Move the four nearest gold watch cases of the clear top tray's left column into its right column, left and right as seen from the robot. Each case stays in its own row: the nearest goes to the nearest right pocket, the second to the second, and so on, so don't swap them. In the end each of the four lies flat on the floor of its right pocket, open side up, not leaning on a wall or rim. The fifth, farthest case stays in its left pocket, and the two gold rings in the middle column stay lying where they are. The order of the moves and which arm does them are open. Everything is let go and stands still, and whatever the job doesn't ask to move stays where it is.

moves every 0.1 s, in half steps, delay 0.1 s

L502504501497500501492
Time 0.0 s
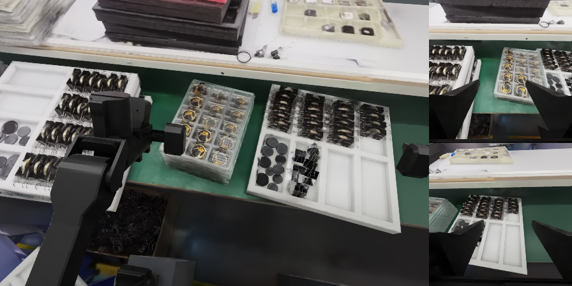C562 R618610302510562578599504484086 L468617324513563576598501482085

L503508504495502502492
L505530507485504504487
L510548512475506506495
L516574517461510508486
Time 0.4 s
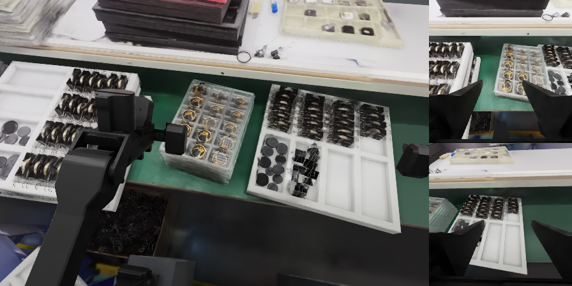C562 R618610302510562578599504484086 L469623325513571569598502480063

L519590520453514510500
L519594520450514511485
L519594520450514511500
L515578519457512510494
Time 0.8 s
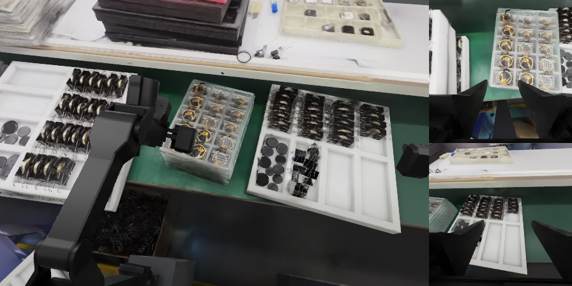C562 R618611302510562578599504484086 L472642328512591540596500471045

L514564516465510507506
L508536511480506504500
L505518504490502502500
L504506502
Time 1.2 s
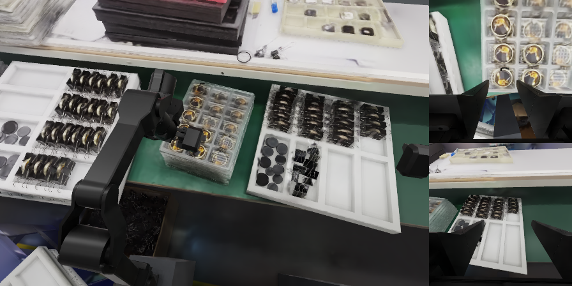C562 R618611302510562578599504484086 L474651329510597523594498466051

L502500501
hold
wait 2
L501514503
L503528504
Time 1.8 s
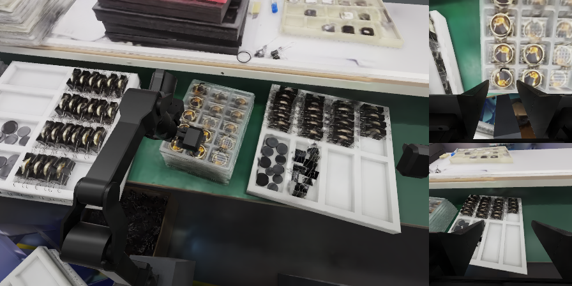C562 R618611302510562578599504484086 L474652329510597522594498466051

L502532501
L502532501
L500522500
L500514500
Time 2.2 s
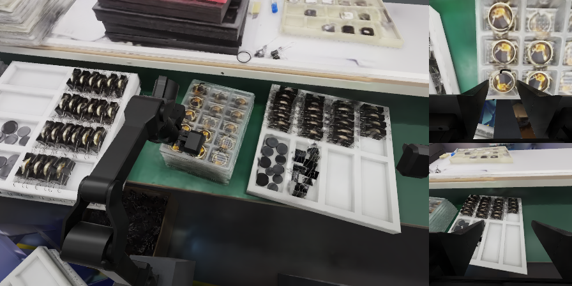C562 R618611302510562578599504484086 L474658329510597522594498466051

L500506500500500500483
L500502500500500500483
L500500500500500500492
L500500500500500500493
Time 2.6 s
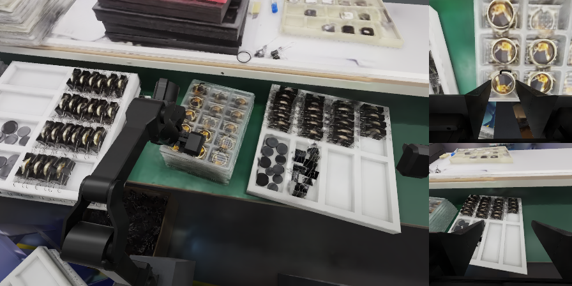C562 R618611302510562578599504484086 L474659329510597522594498466041

L500500500500500500493
L500500500500500500493
hold
L500482500
L500466500
L508462497
L516468494
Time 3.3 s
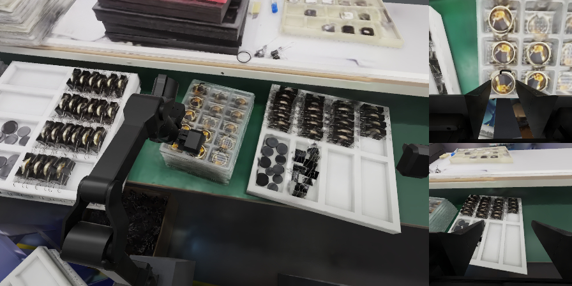C562 R618611302510562578599504484086 L475655329510597522594498466041

L547484485
L576494477
L603500466
L615502461
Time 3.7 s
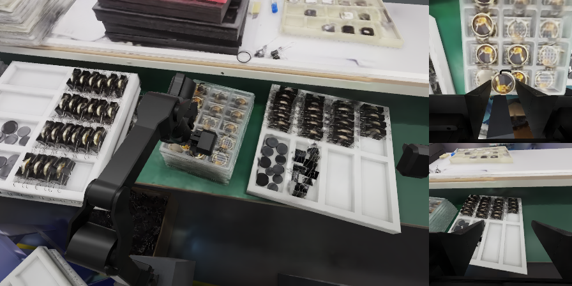C562 R618611302510562578599504484086 L486653326510597522594498466041

L607502463
L593500470
L556498481
L532498489
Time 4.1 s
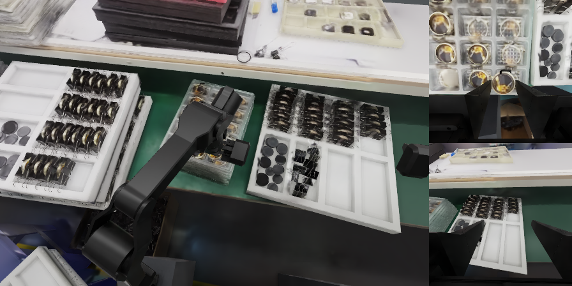C562 R618611302510562578599504484086 L507652319509597523594499466041

L510500498
hold
hold
hold
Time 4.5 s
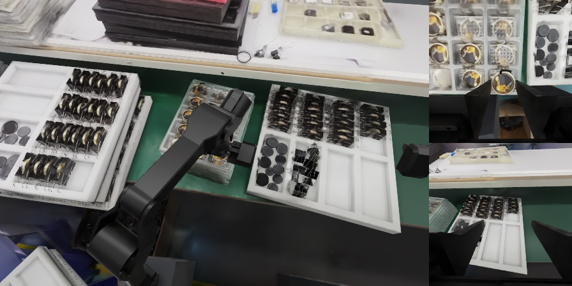C562 R618611302510562578599504484086 L508652318509597523594499466041

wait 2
L502512501
L504524500
L503532499
L502530501
L500520500
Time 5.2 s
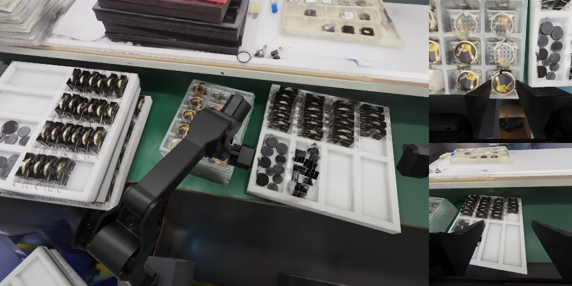C562 R618611302510562578599504484086 L508657318509597523594499466041

L501512498
L500506500500500500514
L500502500500500500510
L500500500500500500507
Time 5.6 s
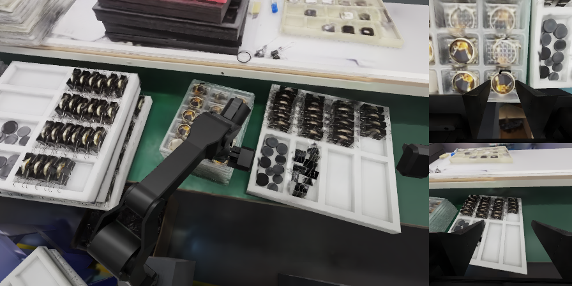C562 R618611302510562578599504484086 L508659318509597523594499466049

hold
hold
hold
L500484500
L500466500
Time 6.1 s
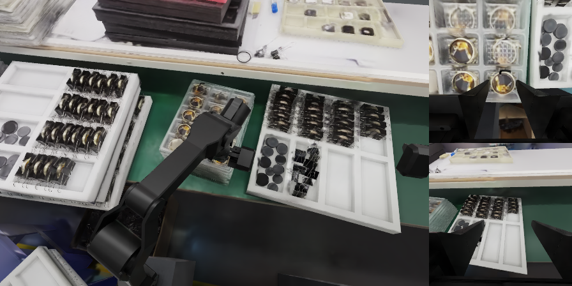C562 R618611302510562578599504484086 L508659318509597523594499466049

L495464506
L488472512
L458484535
L437494552
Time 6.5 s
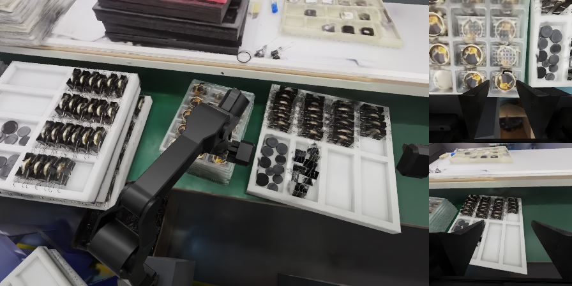C562 R618611302510562578599504484086 L506653320509597523594499467049

L411498572
L400500582
L407500577
L418498567
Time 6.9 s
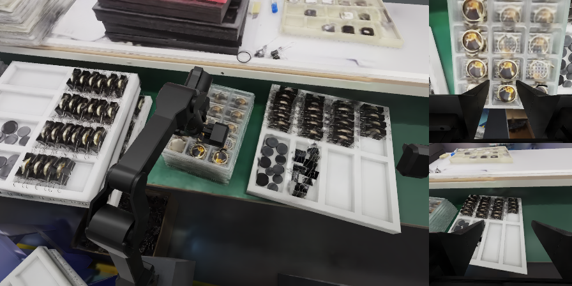C562 R618611302510562578599504484086 L488653335509597523594499467049

L450498542
L473498523
L494498508
hold
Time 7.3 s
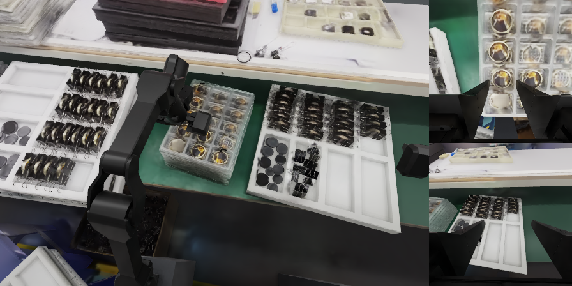C562 R618611302510562578599504484086 L479653342510597522594498467049

hold
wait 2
L499510502
L501522503
L500528500
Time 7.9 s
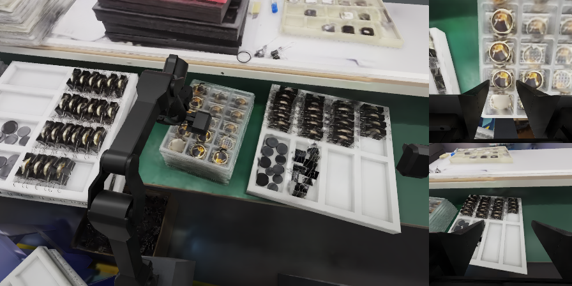C562 R618611302510562578599504484086 L479655343510597522594498467049

L500524500
L499518497
L500508500
L500504500500500500485
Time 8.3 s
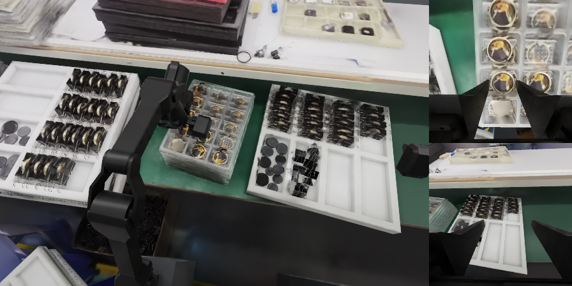C562 R618611302510562578599504484086 L479659343510597522594498467049

L501502498500500500485
L499502497500500500491
L501500498500500500493
L500500500500500500493
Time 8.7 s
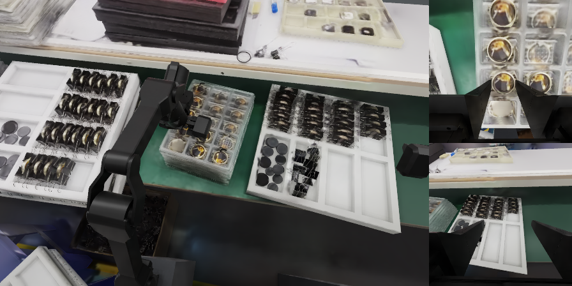C562 R618611302510562578599504484086 L479659343510597523594498467041

L500500500500500500493
L500484500
L500466500
L510464498
L517468497
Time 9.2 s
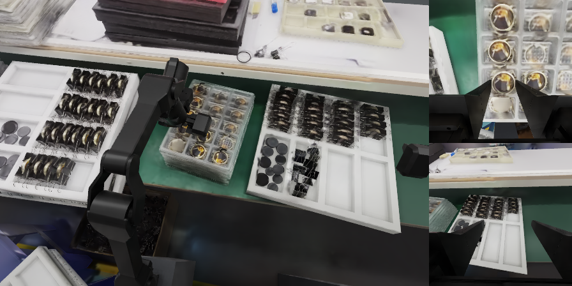C562 R618611302510562578599504484086 L479655343510597522594498466041

L547486485
L574496476
L603500466
L617498461
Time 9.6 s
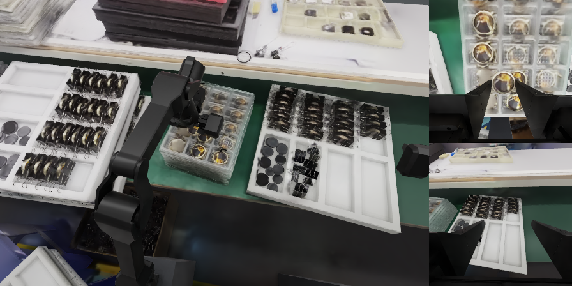C562 R618611302510562578599504484086 L490653339510597522594498466041

L607498468
L595500471
L558500482
L529498492
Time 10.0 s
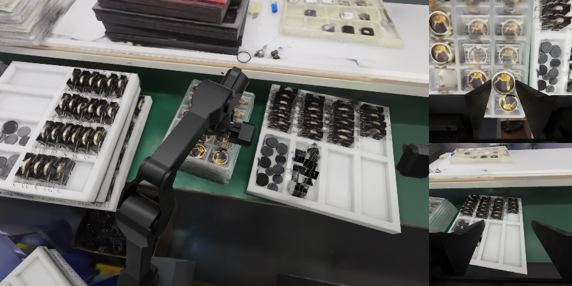C562 R618611302510562578599504484086 L511653333509597523594499466041

L510498498
hold
hold
hold
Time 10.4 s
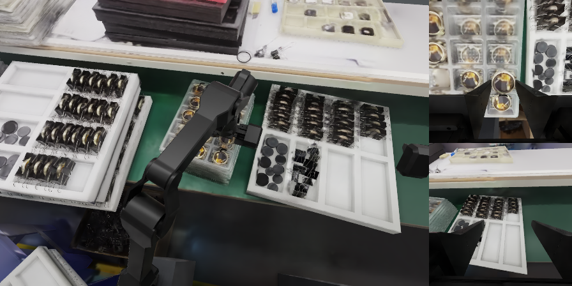C562 R618611302510562578599504484086 L513653332509597523594499466041

hold
L499512502
L496524503
L499530502
L499526502
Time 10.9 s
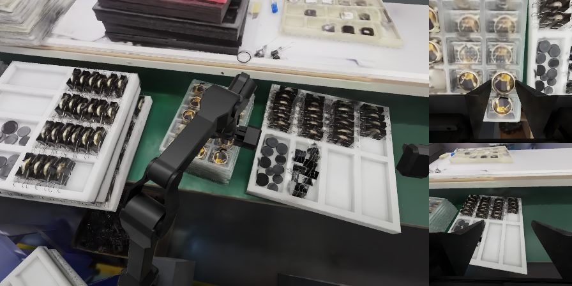C562 R618611302510562578599504484086 L513656332509597522594499466041

L500518500
L500510500
L500504500500500500514
L501502498498500499510
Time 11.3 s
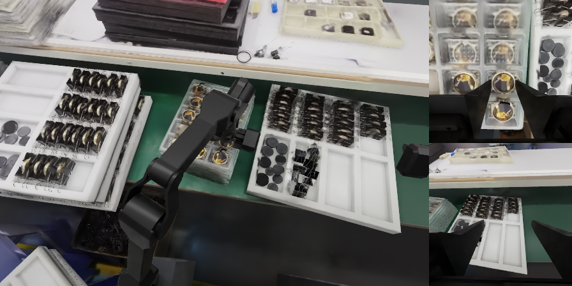C562 R618611302510562578599504484086 L513659332509597523594499466042

L498502499498500499507
hold
hold
hold
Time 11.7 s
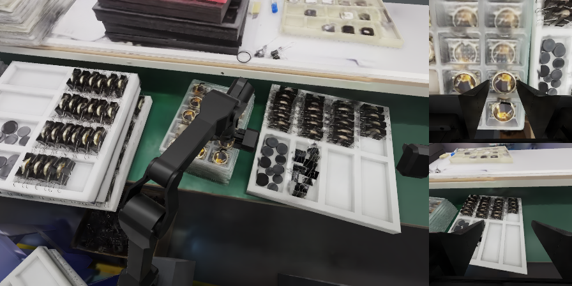C562 R618611302510562578599504484086 L512659332509597522594499466049

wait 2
L503482499
L500466500
L495462506
L485472513502500501500
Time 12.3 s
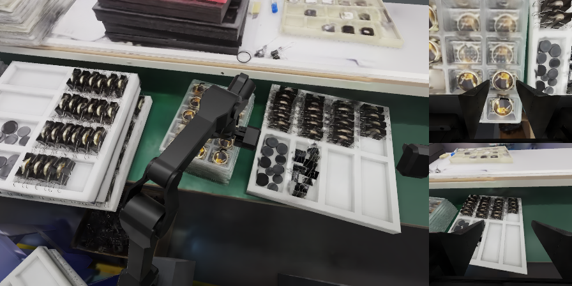C562 R618611302510562578599504484086 L512655332509597522594499466049

L456486536507498499500
L433496556510498498500
L408500575511498496500
L396498585513500495500
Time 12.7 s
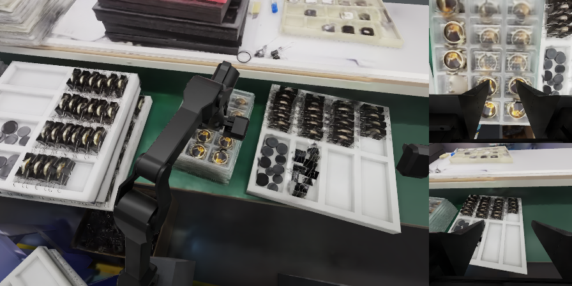C562 R618611302510562578599504484086 L503652340510596527594499467049

L401500579512500497500
L415498570512500497500
L448500543507500499500
L472498524
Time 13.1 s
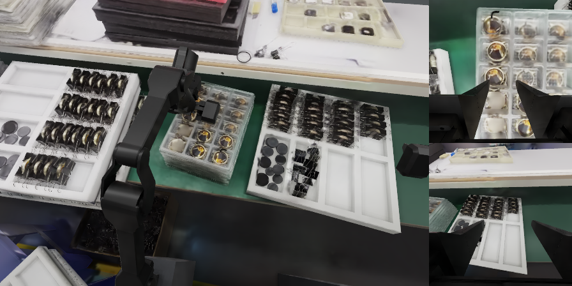C562 R618611302510562578599504484086 L485653355513593534595499468049

L491500509
L496500503
hold
hold
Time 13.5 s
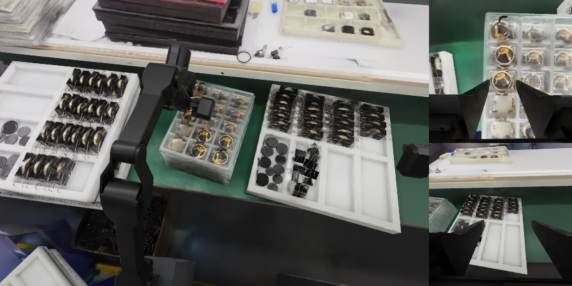C562 R618611302510562578599504484086 L482653357513593534595499467049

hold
L499514502
L498524504
L499530502
L499528502
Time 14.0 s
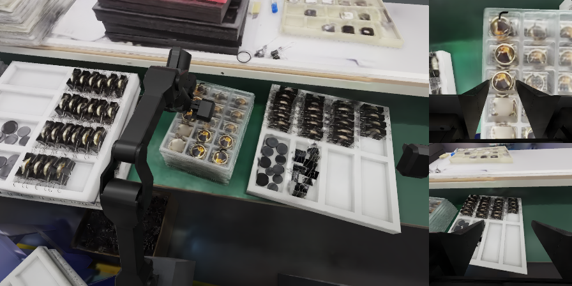C562 R618611302510562578599504484086 L482656357513593534595499467049

L500520500
L500512500
L501504498501500498485
L498502499501500498485
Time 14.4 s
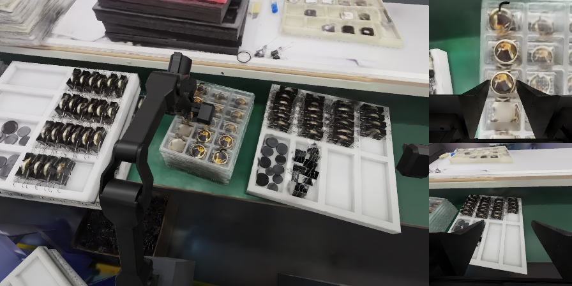C562 R618611302510562578599504484086 L482659357513593534595499467046

L500500500500500500491
L498500499500500500493
L502500501500500500493
L500500500500500500493
hold
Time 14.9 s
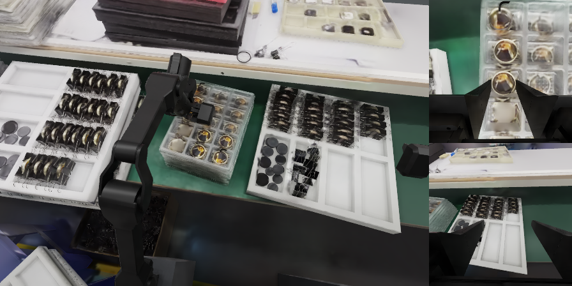C562 R618611302510562578599504484086 L482659357513593534595498467041

hold
L500484500
L501468498
L510460498
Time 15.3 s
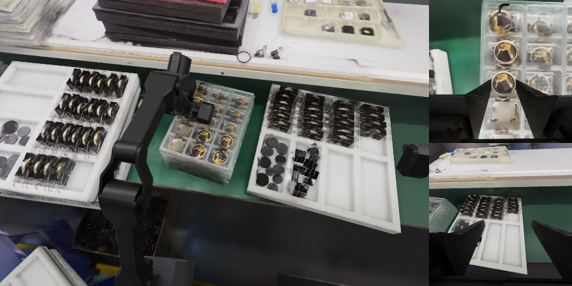C562 R618611302510562578599504484086 L482657357513593534595499467041

L515468496
L549486486
L576494477
L606500465
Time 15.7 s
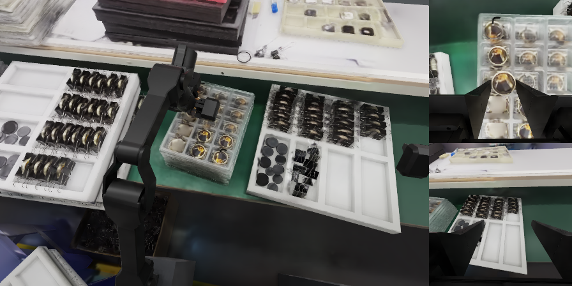C562 R618611302510562578599504484086 L489653356513593534594499467041

L620498460
L611498463
L598498468
L561500481
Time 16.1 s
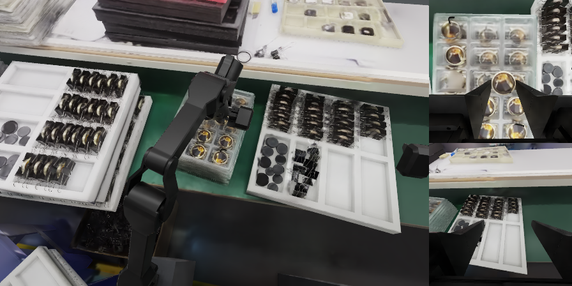C562 R618611302510562578599504484086 L513652348513593535594500467041

L531500491
L510498498
hold
hold
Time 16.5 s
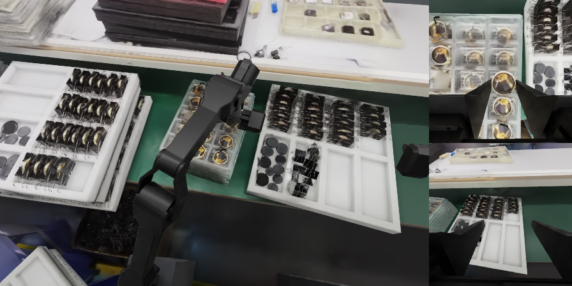C562 R618611302510562578599504484086 L517652346512593535594500467041

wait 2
L503512499
L504526497
L502534496
L498530499
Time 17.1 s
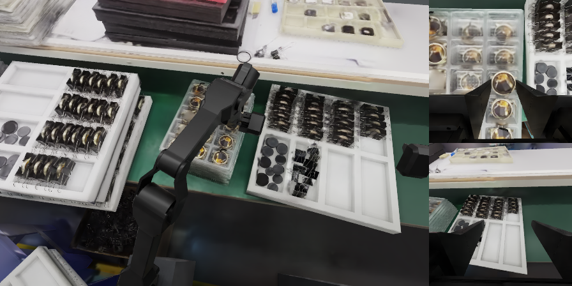C562 R618611302510562578599504484086 L517656346512593535594500467041

L500520500
L500512500
L497504501500500500514
L500504500500500500510
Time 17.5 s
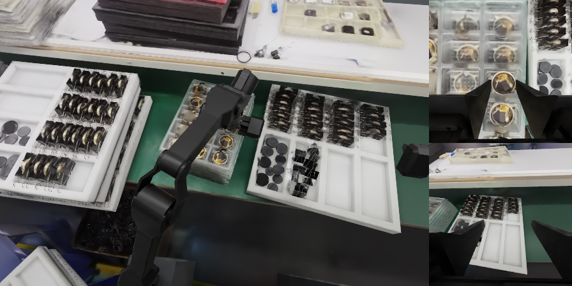C562 R618611302510562578599504484086 L517659346512593535594500467042

L500502500500500500507
hold
hold
hold
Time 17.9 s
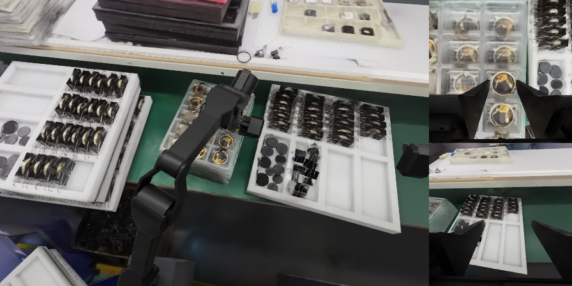C562 R618610302510562578599504484086 L517660346512593535594500467049

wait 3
L500482500
L497466501
L493462505
L488468512503500499500
L460484536508500497500
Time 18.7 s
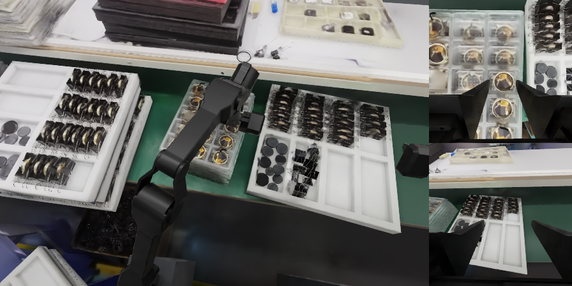C562 R618610302510562578599504484086 L516654347512593535594500467049

L435494555513500495500
L410500574517500493500
L398498586519500494500
L406496579519502494500
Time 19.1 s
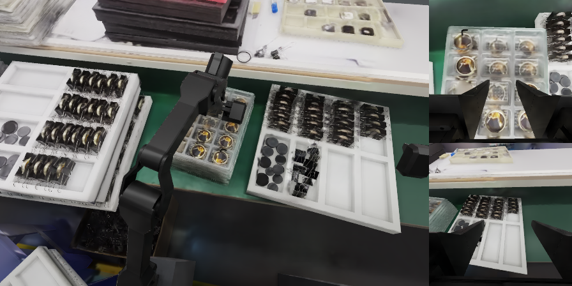C562 R618610302510562578599504484086 L503653358515589543595499468049

L417498571516502494500
L450498542510502498500
L473498523505500498500
L494498508
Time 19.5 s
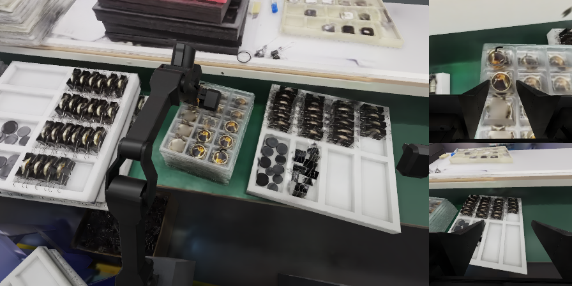C562 R618610302510562578599504484086 L488653370519584551594499467049

L498498504
hold
hold
hold
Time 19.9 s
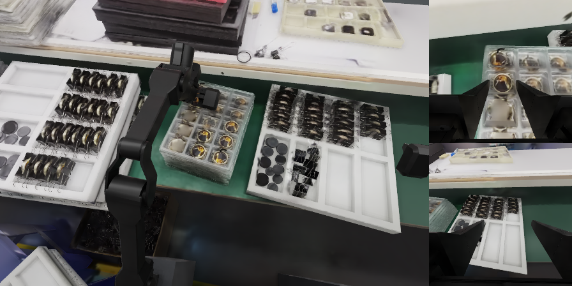C562 R618611302510562578599504484086 L488652371519583552594499467049

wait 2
L502512501
L503522504
L502530501
L500528500
L500522500
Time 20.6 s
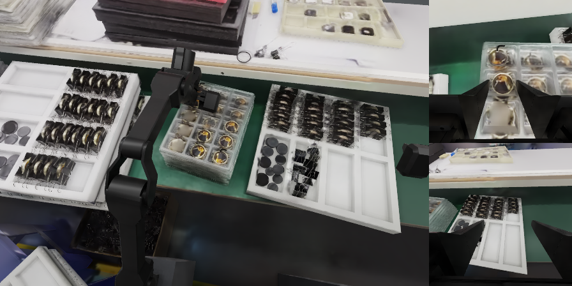C562 R618611302510562578599504484086 L488657371519584552594499467049

L500512500
L500506500500500500485
L500502500500500500485
L500500500500500500491
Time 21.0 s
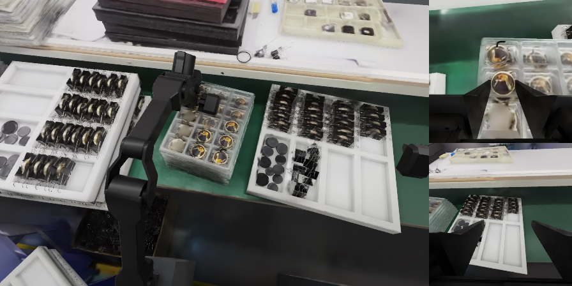C562 R618611302510562578599504484086 L488659371519584552594499467042

L500500500500500500493
L500500500500500500493
L500500500500500500493
L500484500
L500466500
L508462497
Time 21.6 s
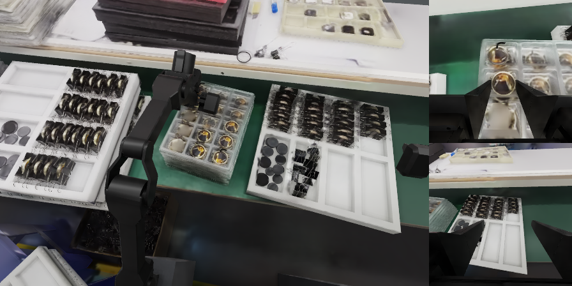C562 R618611302510562578599504484086 L488657371519583552594499467041

L516470494
L547484485
L576494477
L605502467
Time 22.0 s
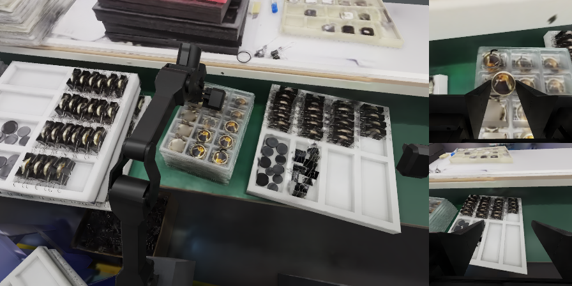C562 R618611302510562578599504484086 L494652369519583552594499466041

L617500461
L608498466
L595500471
L558500482
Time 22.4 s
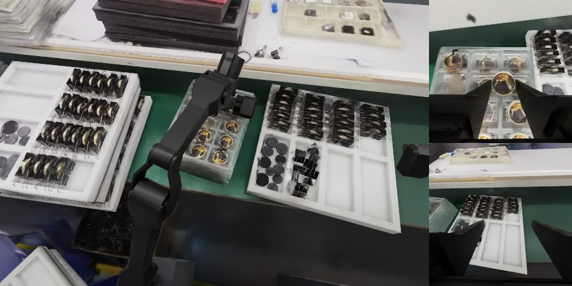C562 R618611302510562578599504484086 L516652362519583552594500466041

L531500491
L510498498
hold
hold
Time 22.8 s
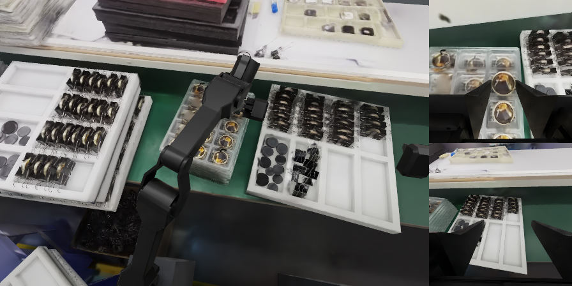C562 R618611302510562578599504484086 L522652361518583552594500466041

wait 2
L504514497
L504528497
L504534497
L500530500
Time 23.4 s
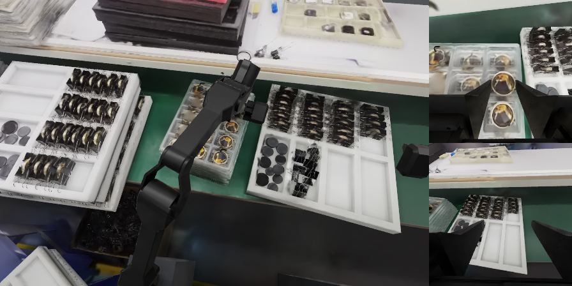C562 R618611302510562578599504484086 L522655360518584552594500466041

L498520499
L500512500
L500504500500500500514
L498504499500500500510
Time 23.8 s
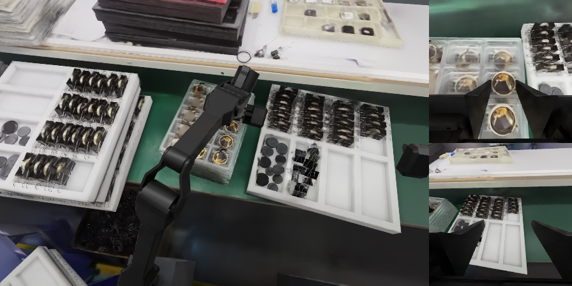C562 R618611302510562578599504484086 L522659360519583552594500466042

L500502500500500500507
hold
hold
hold
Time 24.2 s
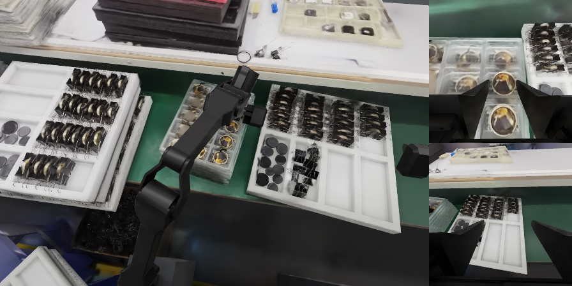C562 R618611302510562578599504484086 L522659360518583552594500466049

hold
L498482499
L501468498
L496462494500500500512
L494468490500500500512
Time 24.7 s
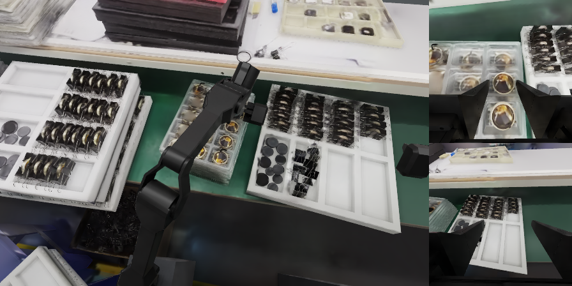C562 R618611302510562578599504484086 L522655360518583552594500466052

L482472464500500500516
L471468441500500500509
L463452417500500500517
L456438407500500500510
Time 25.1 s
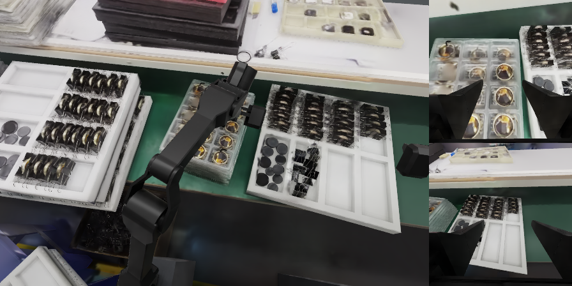C562 R618611302510562578599504484086 L518649351518584552594500466074

L458440413500500500510
L463448426
L476470453
L486482473
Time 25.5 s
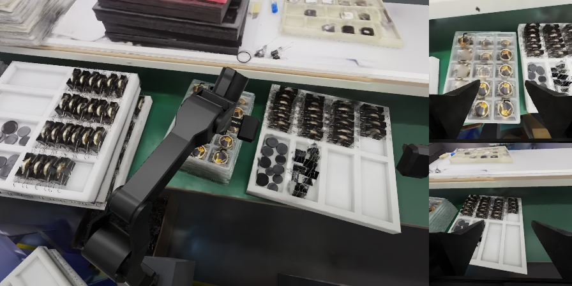C562 R618611302510562578599504484086 L511637336519583552594500466083

L495492491
L499496497
hold
hold
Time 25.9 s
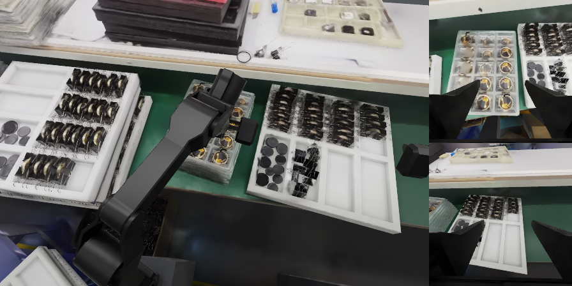C562 R618611302510562578599504484086 L510635334519583552594500466083

hold
hold
hold
hold
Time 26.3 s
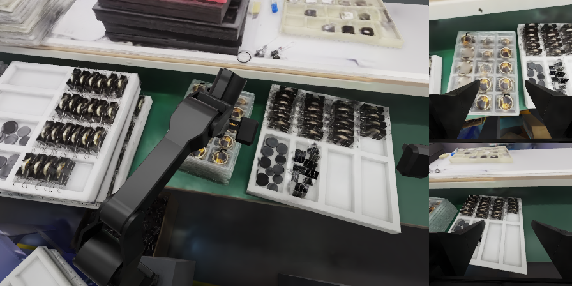C562 R618611302510562578599504484086 L510635334519583552594500466083

hold
hold
hold
hold
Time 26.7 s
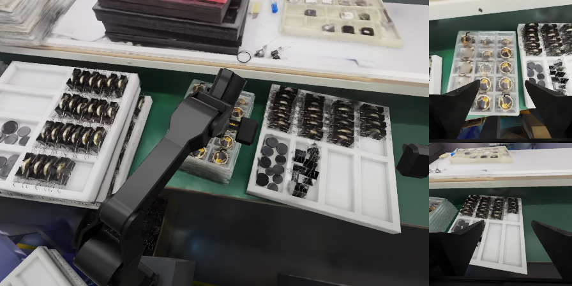C562 R618611302510562578599504484086 L510635334519583552594500466083

hold
hold
hold
hold
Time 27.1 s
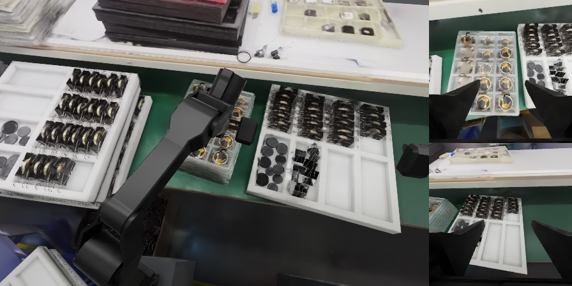C562 R618611302510562578599504484086 L510635334519583552594500466083

done
